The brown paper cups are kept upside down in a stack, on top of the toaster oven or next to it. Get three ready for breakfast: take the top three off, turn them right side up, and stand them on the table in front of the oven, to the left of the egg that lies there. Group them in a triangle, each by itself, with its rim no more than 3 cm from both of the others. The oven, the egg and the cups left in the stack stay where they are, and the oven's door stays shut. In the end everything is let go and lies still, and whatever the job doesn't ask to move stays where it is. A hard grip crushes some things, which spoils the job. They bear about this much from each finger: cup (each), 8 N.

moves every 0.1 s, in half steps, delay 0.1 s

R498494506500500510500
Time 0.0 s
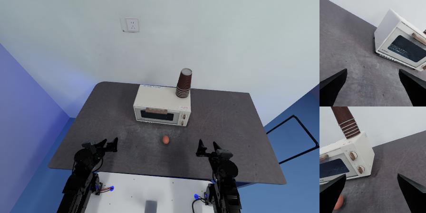C550 R565662326493516598593536501088 L434671329530531590585449489088

R493488512497500522500
R485464529498500552500
R478444543496502576500
R471430559495502598500
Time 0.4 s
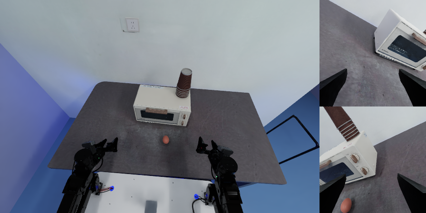C550 R562657332488519597576565497088 L434671329530531590585449489088

R469424569497504608500
R466420577495502616500
R468418579495502618500
R468418581494500620500
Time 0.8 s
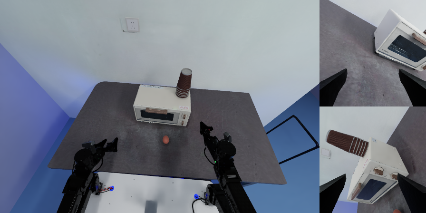C550 R557646345480514597524597491088 L434671329530531590585449489088

R468420581494500620500
R470418579492498620500
R472420579492496620500
R472424581490494622500
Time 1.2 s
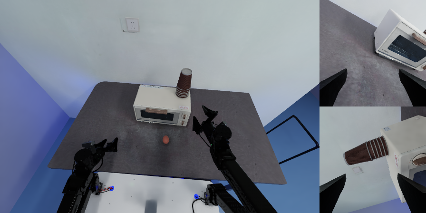C550 R550632360473502596454587485088 L434671329530531590585449489088

R474428581490494622500
R476432585491492618500
R476436589491490616500
R478456585494492596500
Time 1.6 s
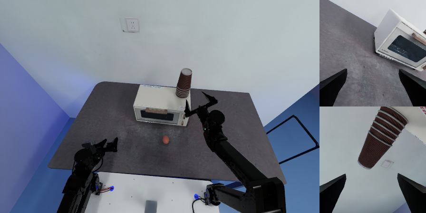C550 R545620377472489595409534477088 L434671329530531590585449489088

R480470579494492576500
R487488559496496544500
R492496540497498522500
R497500520500500508500
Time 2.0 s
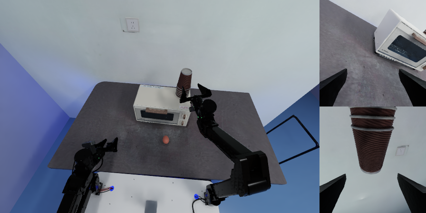C550 R542616389474483595403502474088 L434671329530531590585449489088

R500502510
R502502504
R502502504
R502504504
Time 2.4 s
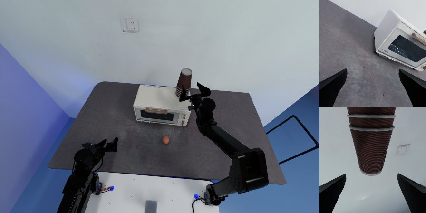C550 R542616389474482595403501474088 L434671329530531590585449489088

R502504504
hold
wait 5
R495500522
R490500544
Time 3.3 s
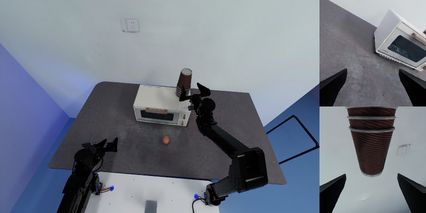C550 R542616391475482595403501474088 L434671329530531590585449489088

R485504567
R480504583
R481508575496500500495
R483510561496500500495
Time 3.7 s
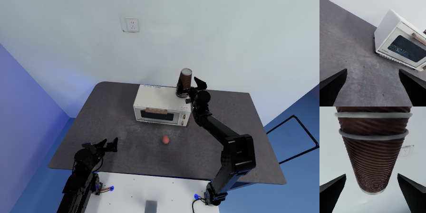C550 R539616406475481595403501475086 L434671329530531590585449489088

R486506535498500500495
R491508518498500500495
R494506506498498500495
R496506504498498500495
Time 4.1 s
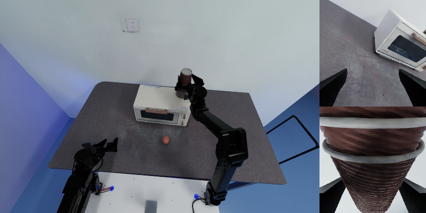C550 R537616410475481595403500475079 L434671329530531590585449489088

R496506502496498498495
R498506502496500498495
R498506502498500498495
R498504500500500498495
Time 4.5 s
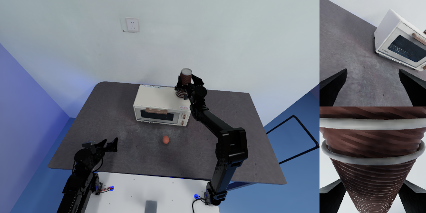C550 R537616410475482595403500475073 L434671329530531590585449489088

R498494500500498498495
R498486500500500500495
R498458500500500500495
R498434500500500500495
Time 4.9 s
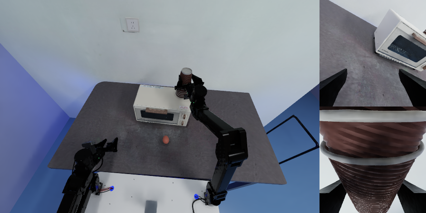C550 R537614411475483595403500474071 L434671329530531590585449489088

R500404496500500500508
R500392496
R498406496
R498428498
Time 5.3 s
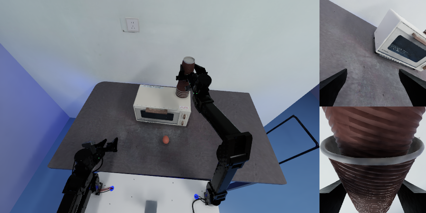C550 R537592411475480595403500474071 L434671329530531590585449489088

R498468500
R500498504
R498512504
R498506502
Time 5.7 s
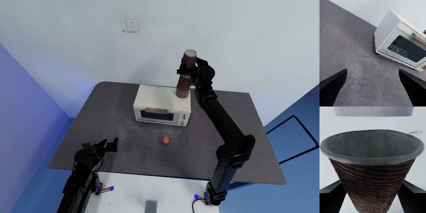C550 R537589411475482595403500474071 L434671329530531590585449489088

hold
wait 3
R488498495504500490500
R476494491509502478500
R445494475520504453500
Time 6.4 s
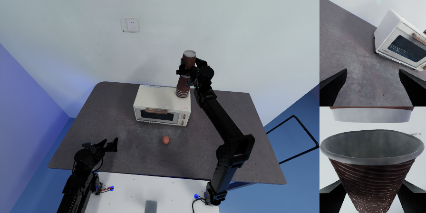C550 R535589410474482595403506475071 L434671329530531590585449489088

R420494460529506431500
R403506443532508411500
R399518433533512401500
R403538427531514397500
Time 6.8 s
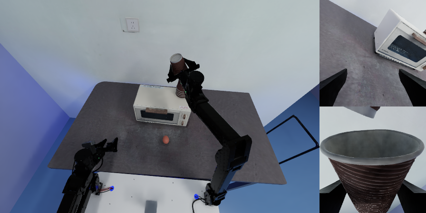C550 R516592401466481592419555481071 L434671329530531590585449489088

R409552426527514397500
R415564424525514399500
R420568422525512401500
R424576422523510401500
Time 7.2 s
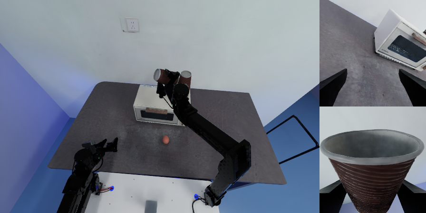C550 R498606386462491592467594495071 L434671329530531590585449489088

R428580423523510401500
R433586423523508401500
R439590425523506401500
R445596429521506403500
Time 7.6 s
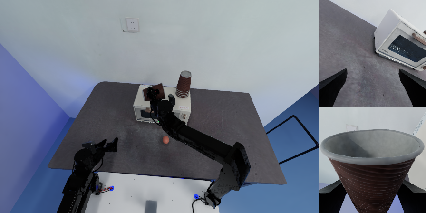C550 R483623370462504592528596508071 L434671329530531590585449489088

R447602433521504403500
R451616442519504403500
R454620448519504403500
R464626460518506409500
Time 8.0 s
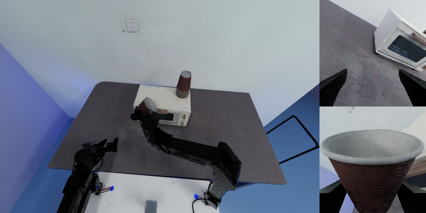C550 R473645358468514594577561517071 L434671329530531590585449489088

R467634468518506411500
R480638489514510421500
R490638502511510430500
R505624518508512450500
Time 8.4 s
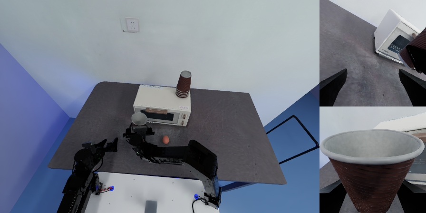C550 R468673354480521596598513517071 L434671329530531590585449489088

R513608527505510468500
R513584523503508486500
R509568514502504494500
R504544504
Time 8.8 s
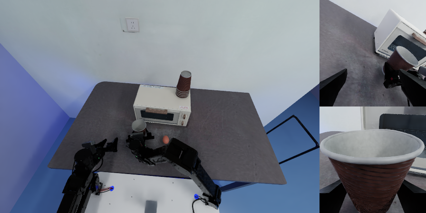C550 R470691357487522597599497513071 L434671329530531590585449489088

R502528502
R504514502
R504510502
R504506502500502502517
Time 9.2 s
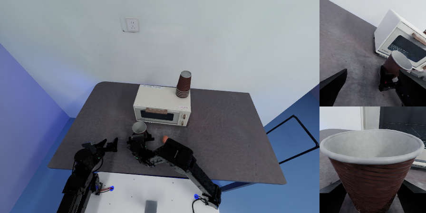C550 R470695357487521597599498513071 L434671329530531590585449489088

R504504502500502500517
R504504502500502500511
R504506500
R504506500
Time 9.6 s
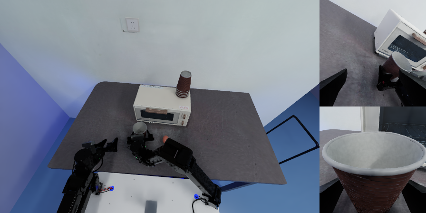C550 R470695357488520597599498513086 L434671329530531590585449489088

R504504500
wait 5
R503498484500496500500
R503496470
R505464440500488506500
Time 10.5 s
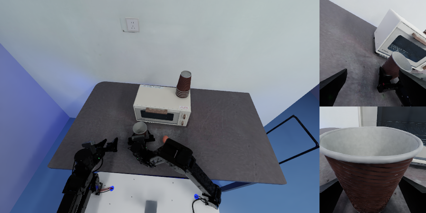C550 R472697355488522597599496513086 L434671329530531590585449489088

R506432416499482512500
R515396427498480540500
R523378445495478564500
R537368480496486586500
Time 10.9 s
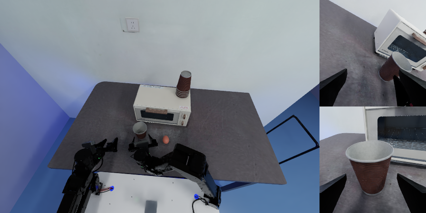C550 R476680341473519594596516524086 L434671329530531590585449489088

R544368498495490598500
R553376518491496602500
R557378529489496604500
R562386541487494604500
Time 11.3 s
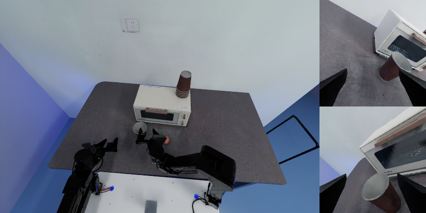C550 R486656344465502594567570524086 L434671329530531590585449489088

R564396547485492603500
R570404553481490601500
R574410555479488601500
R577422560477486601500
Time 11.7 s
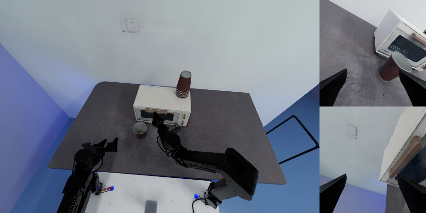C550 R501638356467489594509598515086 L434671329530531590585449489088

R579430562477484603500
R583440562475482603500
R585444560475480603500
R587450558473480605500
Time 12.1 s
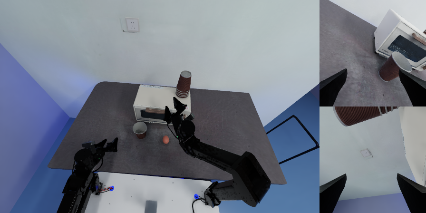C550 R518626369472482594446584500086 L434671329530531590585449489088

R588454554473478605500
R586462552471478603500
R582466552471476603500
R560478551476478587500
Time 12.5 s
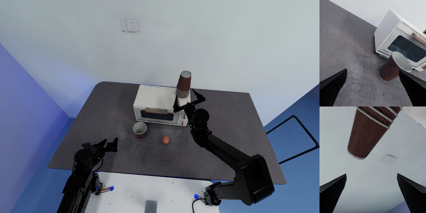C550 R539618382476481595405527482086 L434671329530531590585449489088

R542490550479482571500
R514496539488488541500
R499496530495492520500
R491494514500494506500
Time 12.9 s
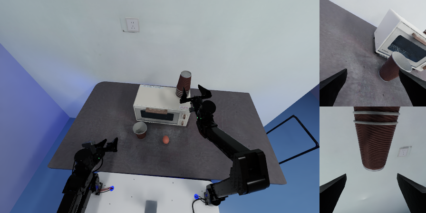C550 R543619389476483596403501476086 L434671329530531590585449489088

R494490502
R496488498
R496490498
R496490498
R496490498
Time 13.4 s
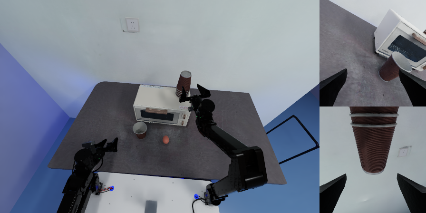C550 R543619390475483595403501475086 L434671329530531590585449489088

R498492498
R498494498
R500496498
hold
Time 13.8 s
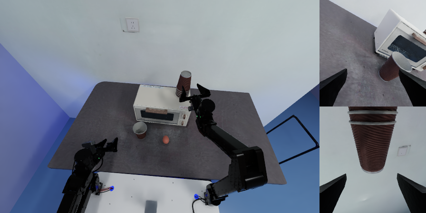C550 R542618390475482595403501475086 L434671329530531590585449489088

hold
hold
R493500522
R488502541
R481508569
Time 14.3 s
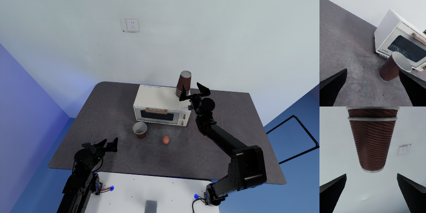C550 R541617393475481595403501474086 L434671329530531590585449489088

R476510585
R478510579498500500495
R483510563498500500495
R490508538498502500495
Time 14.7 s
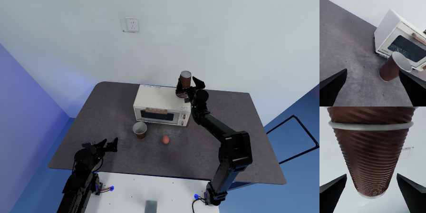C550 R538617408474481595404501474083 L434671329530531590585449489088

R493508520498502500495
R498508510498502500495
R500510506498500500495
R500510504498500500495
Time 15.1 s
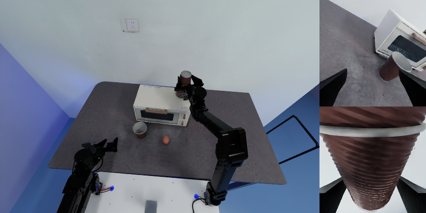C550 R537617410474481595403501474077 L434671329530531590585449489088

R500508504498502500495
R500508504498502500495
R500508504498500500495
R498506502498500500495
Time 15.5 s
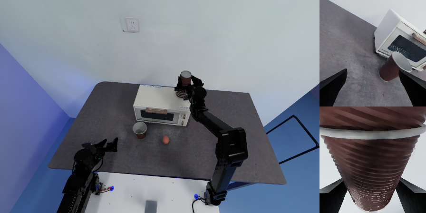C550 R537618410475482595403501474070 L434671329530531590585449489088

R498502502500500500495
R500494502500500500495
R498486500500500500495
R500458500500500500495
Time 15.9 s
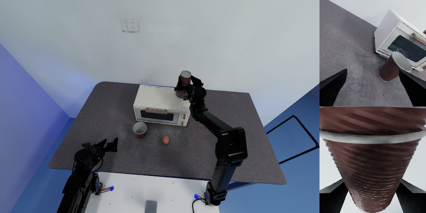C550 R537617411474483595403500474068 L434671329530531590585449489088

R500432498500500500508
R500400496
R500388494
R500404496
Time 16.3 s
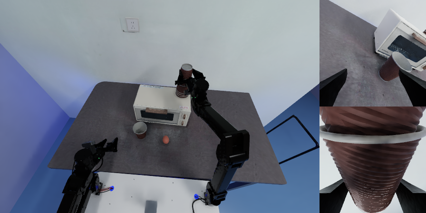C550 R537601411474481595403500474068 L434671329530531590585449489088

R500424496
R500462498
R500492500
R500508502
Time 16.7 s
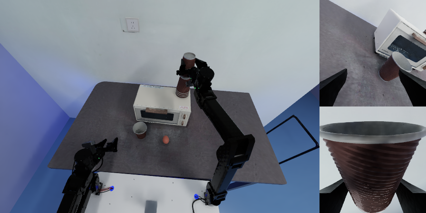C550 R537591411474482595403500474068 L434671329530531590585449489088

hold
hold
hold
R490496492506500492500
R479494483513498485500
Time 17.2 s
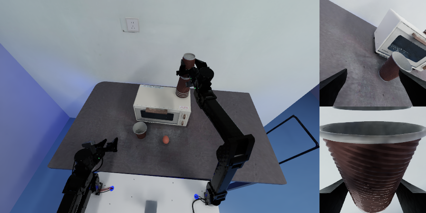C550 R536592411474483595403501474068 L434671329530531590585449489088

R452486454530494463500
R429474427547492446500
R412486404555490432500
R407506392555492426500
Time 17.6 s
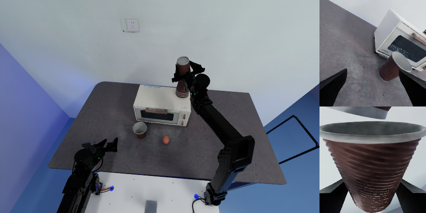C550 R524593400463473589410534472068 L434671329530531590585449489088

R411530390551496426500
R417544388547496428500
R423556390543498430500
R425562390543498430500
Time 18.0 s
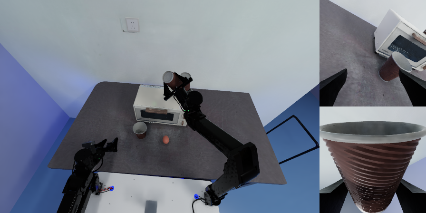C550 R505606377443473578441579484068 L434671329530531590585449489088

R427568393543498432500
R431574393543496432500
R435578397543496434500
R437580399545496434500
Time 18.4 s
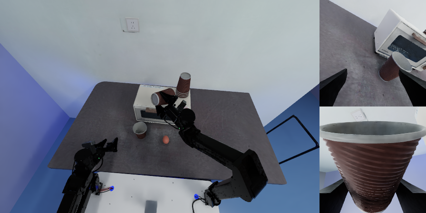C550 R493621359431482570474597500068 L434671329530531590585449489088

R436584403545496436500
R436586407545496436500
R440588411547496434500
R440594415549496432500
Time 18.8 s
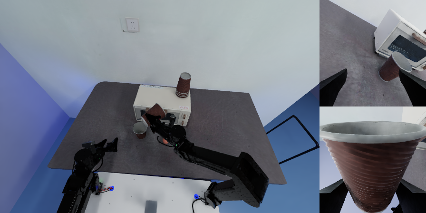C550 R480640340422496563514596524068 L434671329530531590585449489088

R441602425551494428500
R443608433551494426500
R446616451553494426500
R448624466554494424500
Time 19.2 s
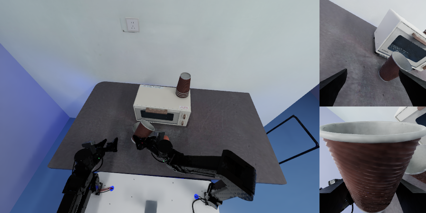C550 R468662326421515559551569551068 L434671329530531590585449489088

R450616500557504427500
R449604524561510431500
R460584544559522443500
R472564551554530452500
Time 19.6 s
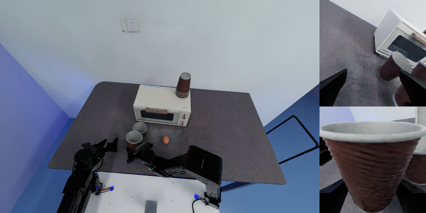C550 R459686328433527569574520564068 L434671329530531590585449489088

R486548539539524472500
R497548524523516485500
R500534510510508496500
R500520504
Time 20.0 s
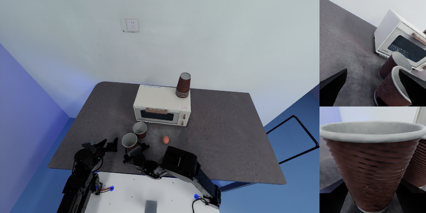C550 R457697333445523581583498556068 L434671329530531590585449489088

R500504502
R500502502
R500498502502500500519
R502498502502500500519
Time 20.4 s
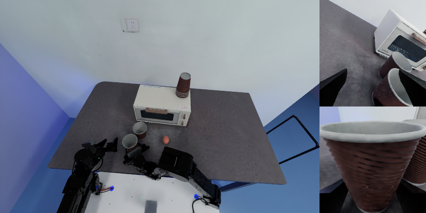C550 R457698333445522581583499556075 L434671329530531590585449489088

R502498502502500500512
hold
hold
hold
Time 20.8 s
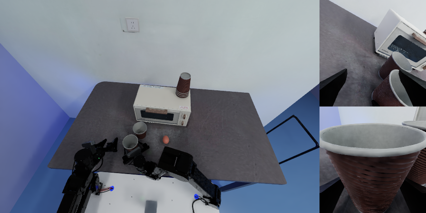C550 R457697333445521581583499556086 L434671329530531590585449489088

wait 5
R509498486
R517496473500496500500
R538468450496490508500
R553438434493484516500
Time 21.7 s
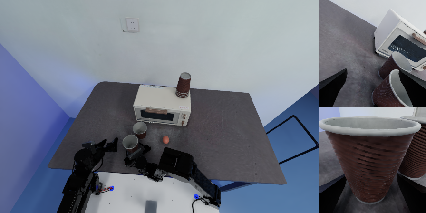C550 R462698328443523579581497559086 L434671329530531590585449489088

R570412449480480545500
R582406468465476568500
R586398500454486586500
R581392514450494594500
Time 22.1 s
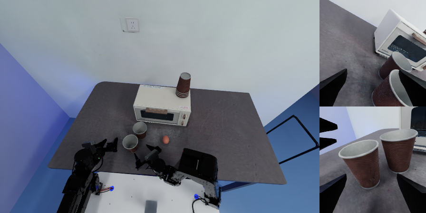C550 R478682322429514569569535563086 L434671329530531590585449489088

R579394532448500596500
R578398544446502596500
R578404556446504596500
R579408562446504594500
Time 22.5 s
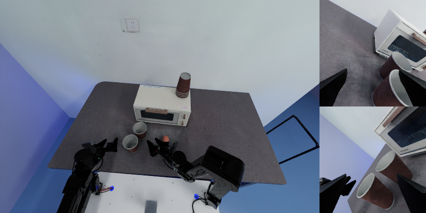C550 R493662331431494572534585540086 L434671329530531590585449489088

R581414570446502594500
R581416574448500592500
R581422576448498592500
R578424578450498592500
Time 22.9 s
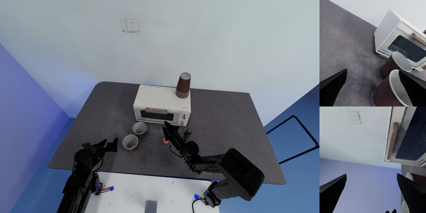C550 R510646347443479579480597511086 L434671329530531590585449489088

R580426582450498592500
R580426584452498592500
R580428584452496592500
R578434586452496594500
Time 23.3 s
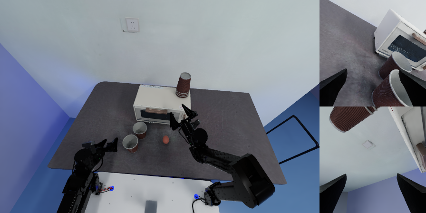C550 R526631363459475588430570487086 L434671329530531590585449489088

R574440590454496594500
R572446591456496592500
R556464587462498576500
R538478578469498563500
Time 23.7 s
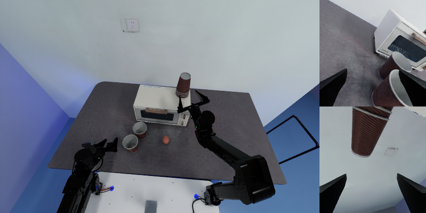C550 R540619381472478594405519476086 L434671329530531590585449489088

R513494555480498537500
R502500538491498518500
R497500518498498506500
R500496506
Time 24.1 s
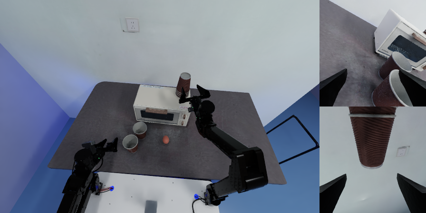C550 R542620390475483595403502475086 L434671329530531590585449489088

R500490498
R500490498
R498490498
R498492498
R500494498
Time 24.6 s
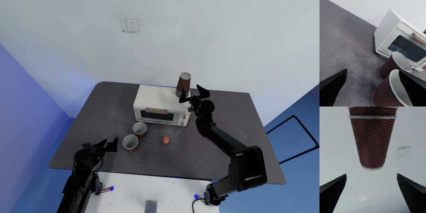C550 R542619390475482595403501475086 L434671329530531590585449489088

hold
hold
hold
hold
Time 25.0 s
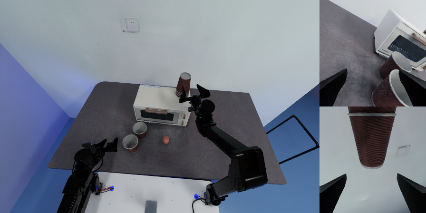C550 R542619390474482595403501474086 L434671329530531590585449489088

R495504522
R488508543
R481512573
R478510587
R480508579498500500495
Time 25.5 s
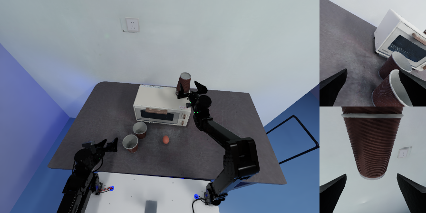C550 R539619402474481595403501474086 L434671329530531590585449489088

R483510565498502500495
R488510539498502500495
R493510522498500500495
R498508510498500500495
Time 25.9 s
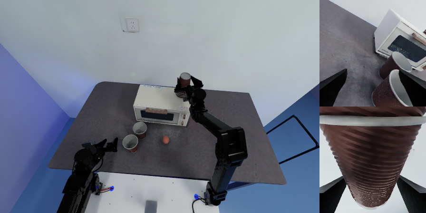C550 R537619410474482595403501474080 L434671329530531590585449489088

R500508504498502500495
R500510504498502500495
R500508504498502500495
R500508502498500500495
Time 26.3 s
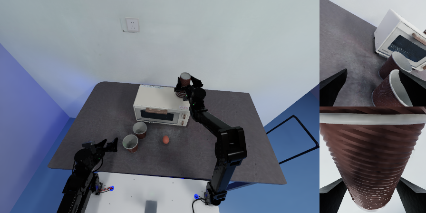C550 R537620411474482595403501474073 L434671329530531590585449489088

R500506502498500500495
R500504502500500500495
R500502502500500500495
R500492500500500500495
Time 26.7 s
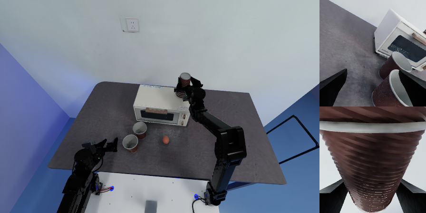C550 R537620411475483595403501474067 L434671329530531590585449489088

R500482500500500500495
R500454500500500500495
R500428498502500500495
R500400494502500500508
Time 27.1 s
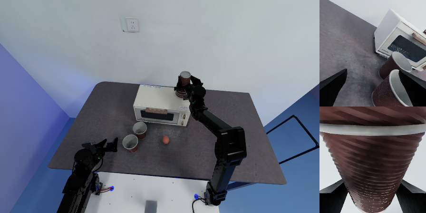C550 R537614412475483595403501474067 L434671329530531590585449489088

R500388494
R500404496
R500424498
R500464500
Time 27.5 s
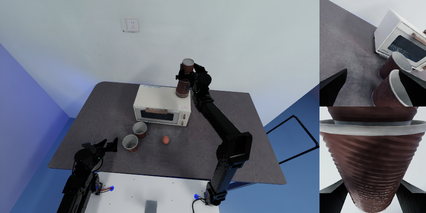C550 R537594411475481595403501474067 L434671329530531590585449489088

R500492500
R498508502
hold
hold
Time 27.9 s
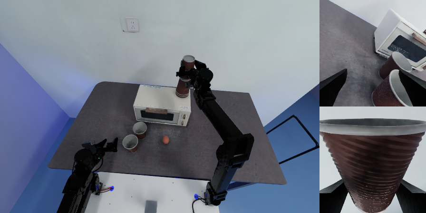C550 R536593411474483595403501474067 L434671329530531590585449489088

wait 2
R488496491506500492500
R479492485513500483500
R450486460528500461500
R427478439541502442500
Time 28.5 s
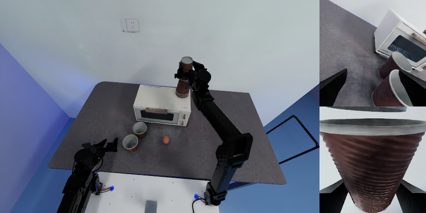C550 R532595409472481594404513474067 L434671329530531590585449489088

R412492418547504426500
R414514408550508416500
R426540404546512410500
R436552403544514408500
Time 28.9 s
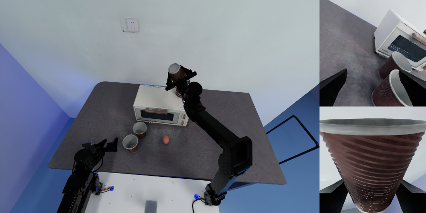C550 R514600393460474588423562484067 L434671329530531590585449489088

R448564404540516410500
R456574406538518412500
R464584408536516412500
R468588410536516412500
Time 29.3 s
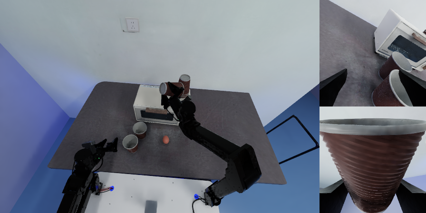C550 R504618374453481586469595504067 L434671329530531590585449489088

R472592413534514413500
R474594413534512413500
R478598417534510413500
R480600421534508411500
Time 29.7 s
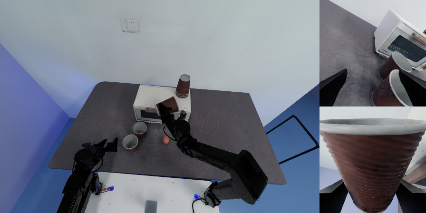C550 R499639357449493586523595522067 L434671329530531590585449489088

R479604425532506409500
R479606431530506409500
R475612439530504409500
R473616445528502409500
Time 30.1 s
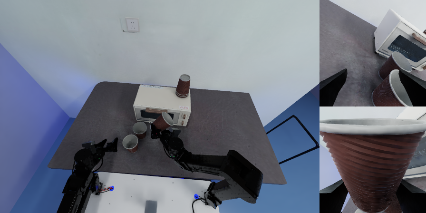C550 R494662343450508586570562536067 L434671329530531590585449489088

R466614456528500413500
R460612466528498417500
R459598482523498433500
R462584492520498449500
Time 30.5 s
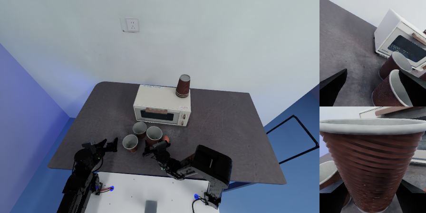C550 R486686335454521587589512544067 L434671329530531590585449489088

R478564499513500473500
R492554500509500488500
R500530502
R502516502
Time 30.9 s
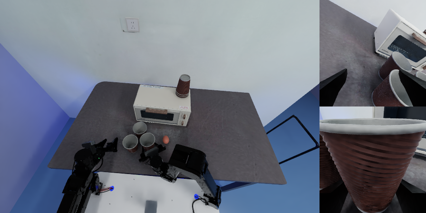C550 R483698335457523587589497545067 L434671329530531590585449489088

R500504504
R502504502
R502500502500502502521
R504498500500502502521
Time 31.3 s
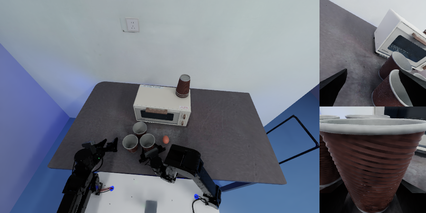C550 R483699335457521588589498545074 L434671329530531590585449489088

R504498500500500500513
hold
hold
hold
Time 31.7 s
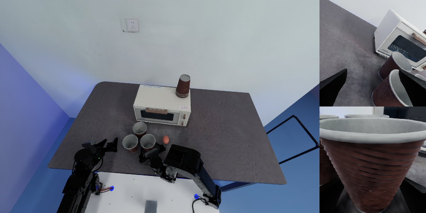C550 R483699335457521588590498544086 L434671329530531590585449489088

hold
hold
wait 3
R504498490
R511494478500498500500
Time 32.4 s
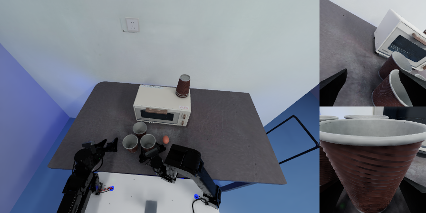C550 R484699335457521588589498545086 L434671329530531590585449489088

R524480451500494500500
R533466431500492502500
R535458428502492502500
R533458433500492502500
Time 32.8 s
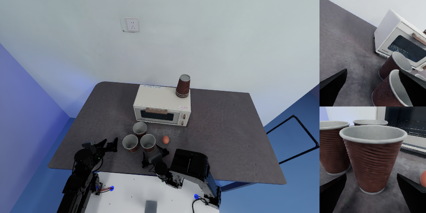C550 R489693323451521585586498550086 L434671329530531590585449489088

R526468453
R517482471498498500500
R511498486
R504502496
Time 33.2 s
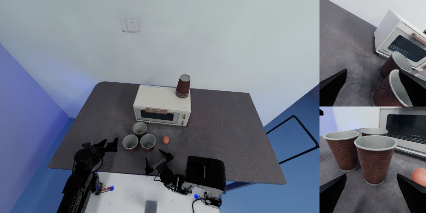C550 R492688316448520583585499553086 L434671329530531590585449489088

R502504500
hold
hold
hold
hold
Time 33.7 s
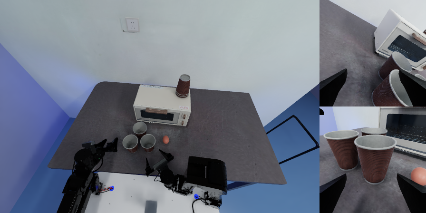C550 R492688316449521583585499553086 L434671329530531590585449489088

hold
hold
hold
hold
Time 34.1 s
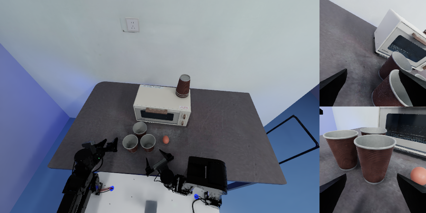C550 R492688316449521583585499553086 L434671329530531590585449489088

hold
hold
hold
hold
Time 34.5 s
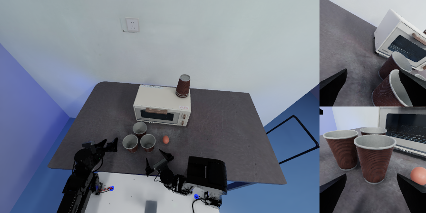C550 R492688316449521583585499552086 L434671329530531590585449489088

done
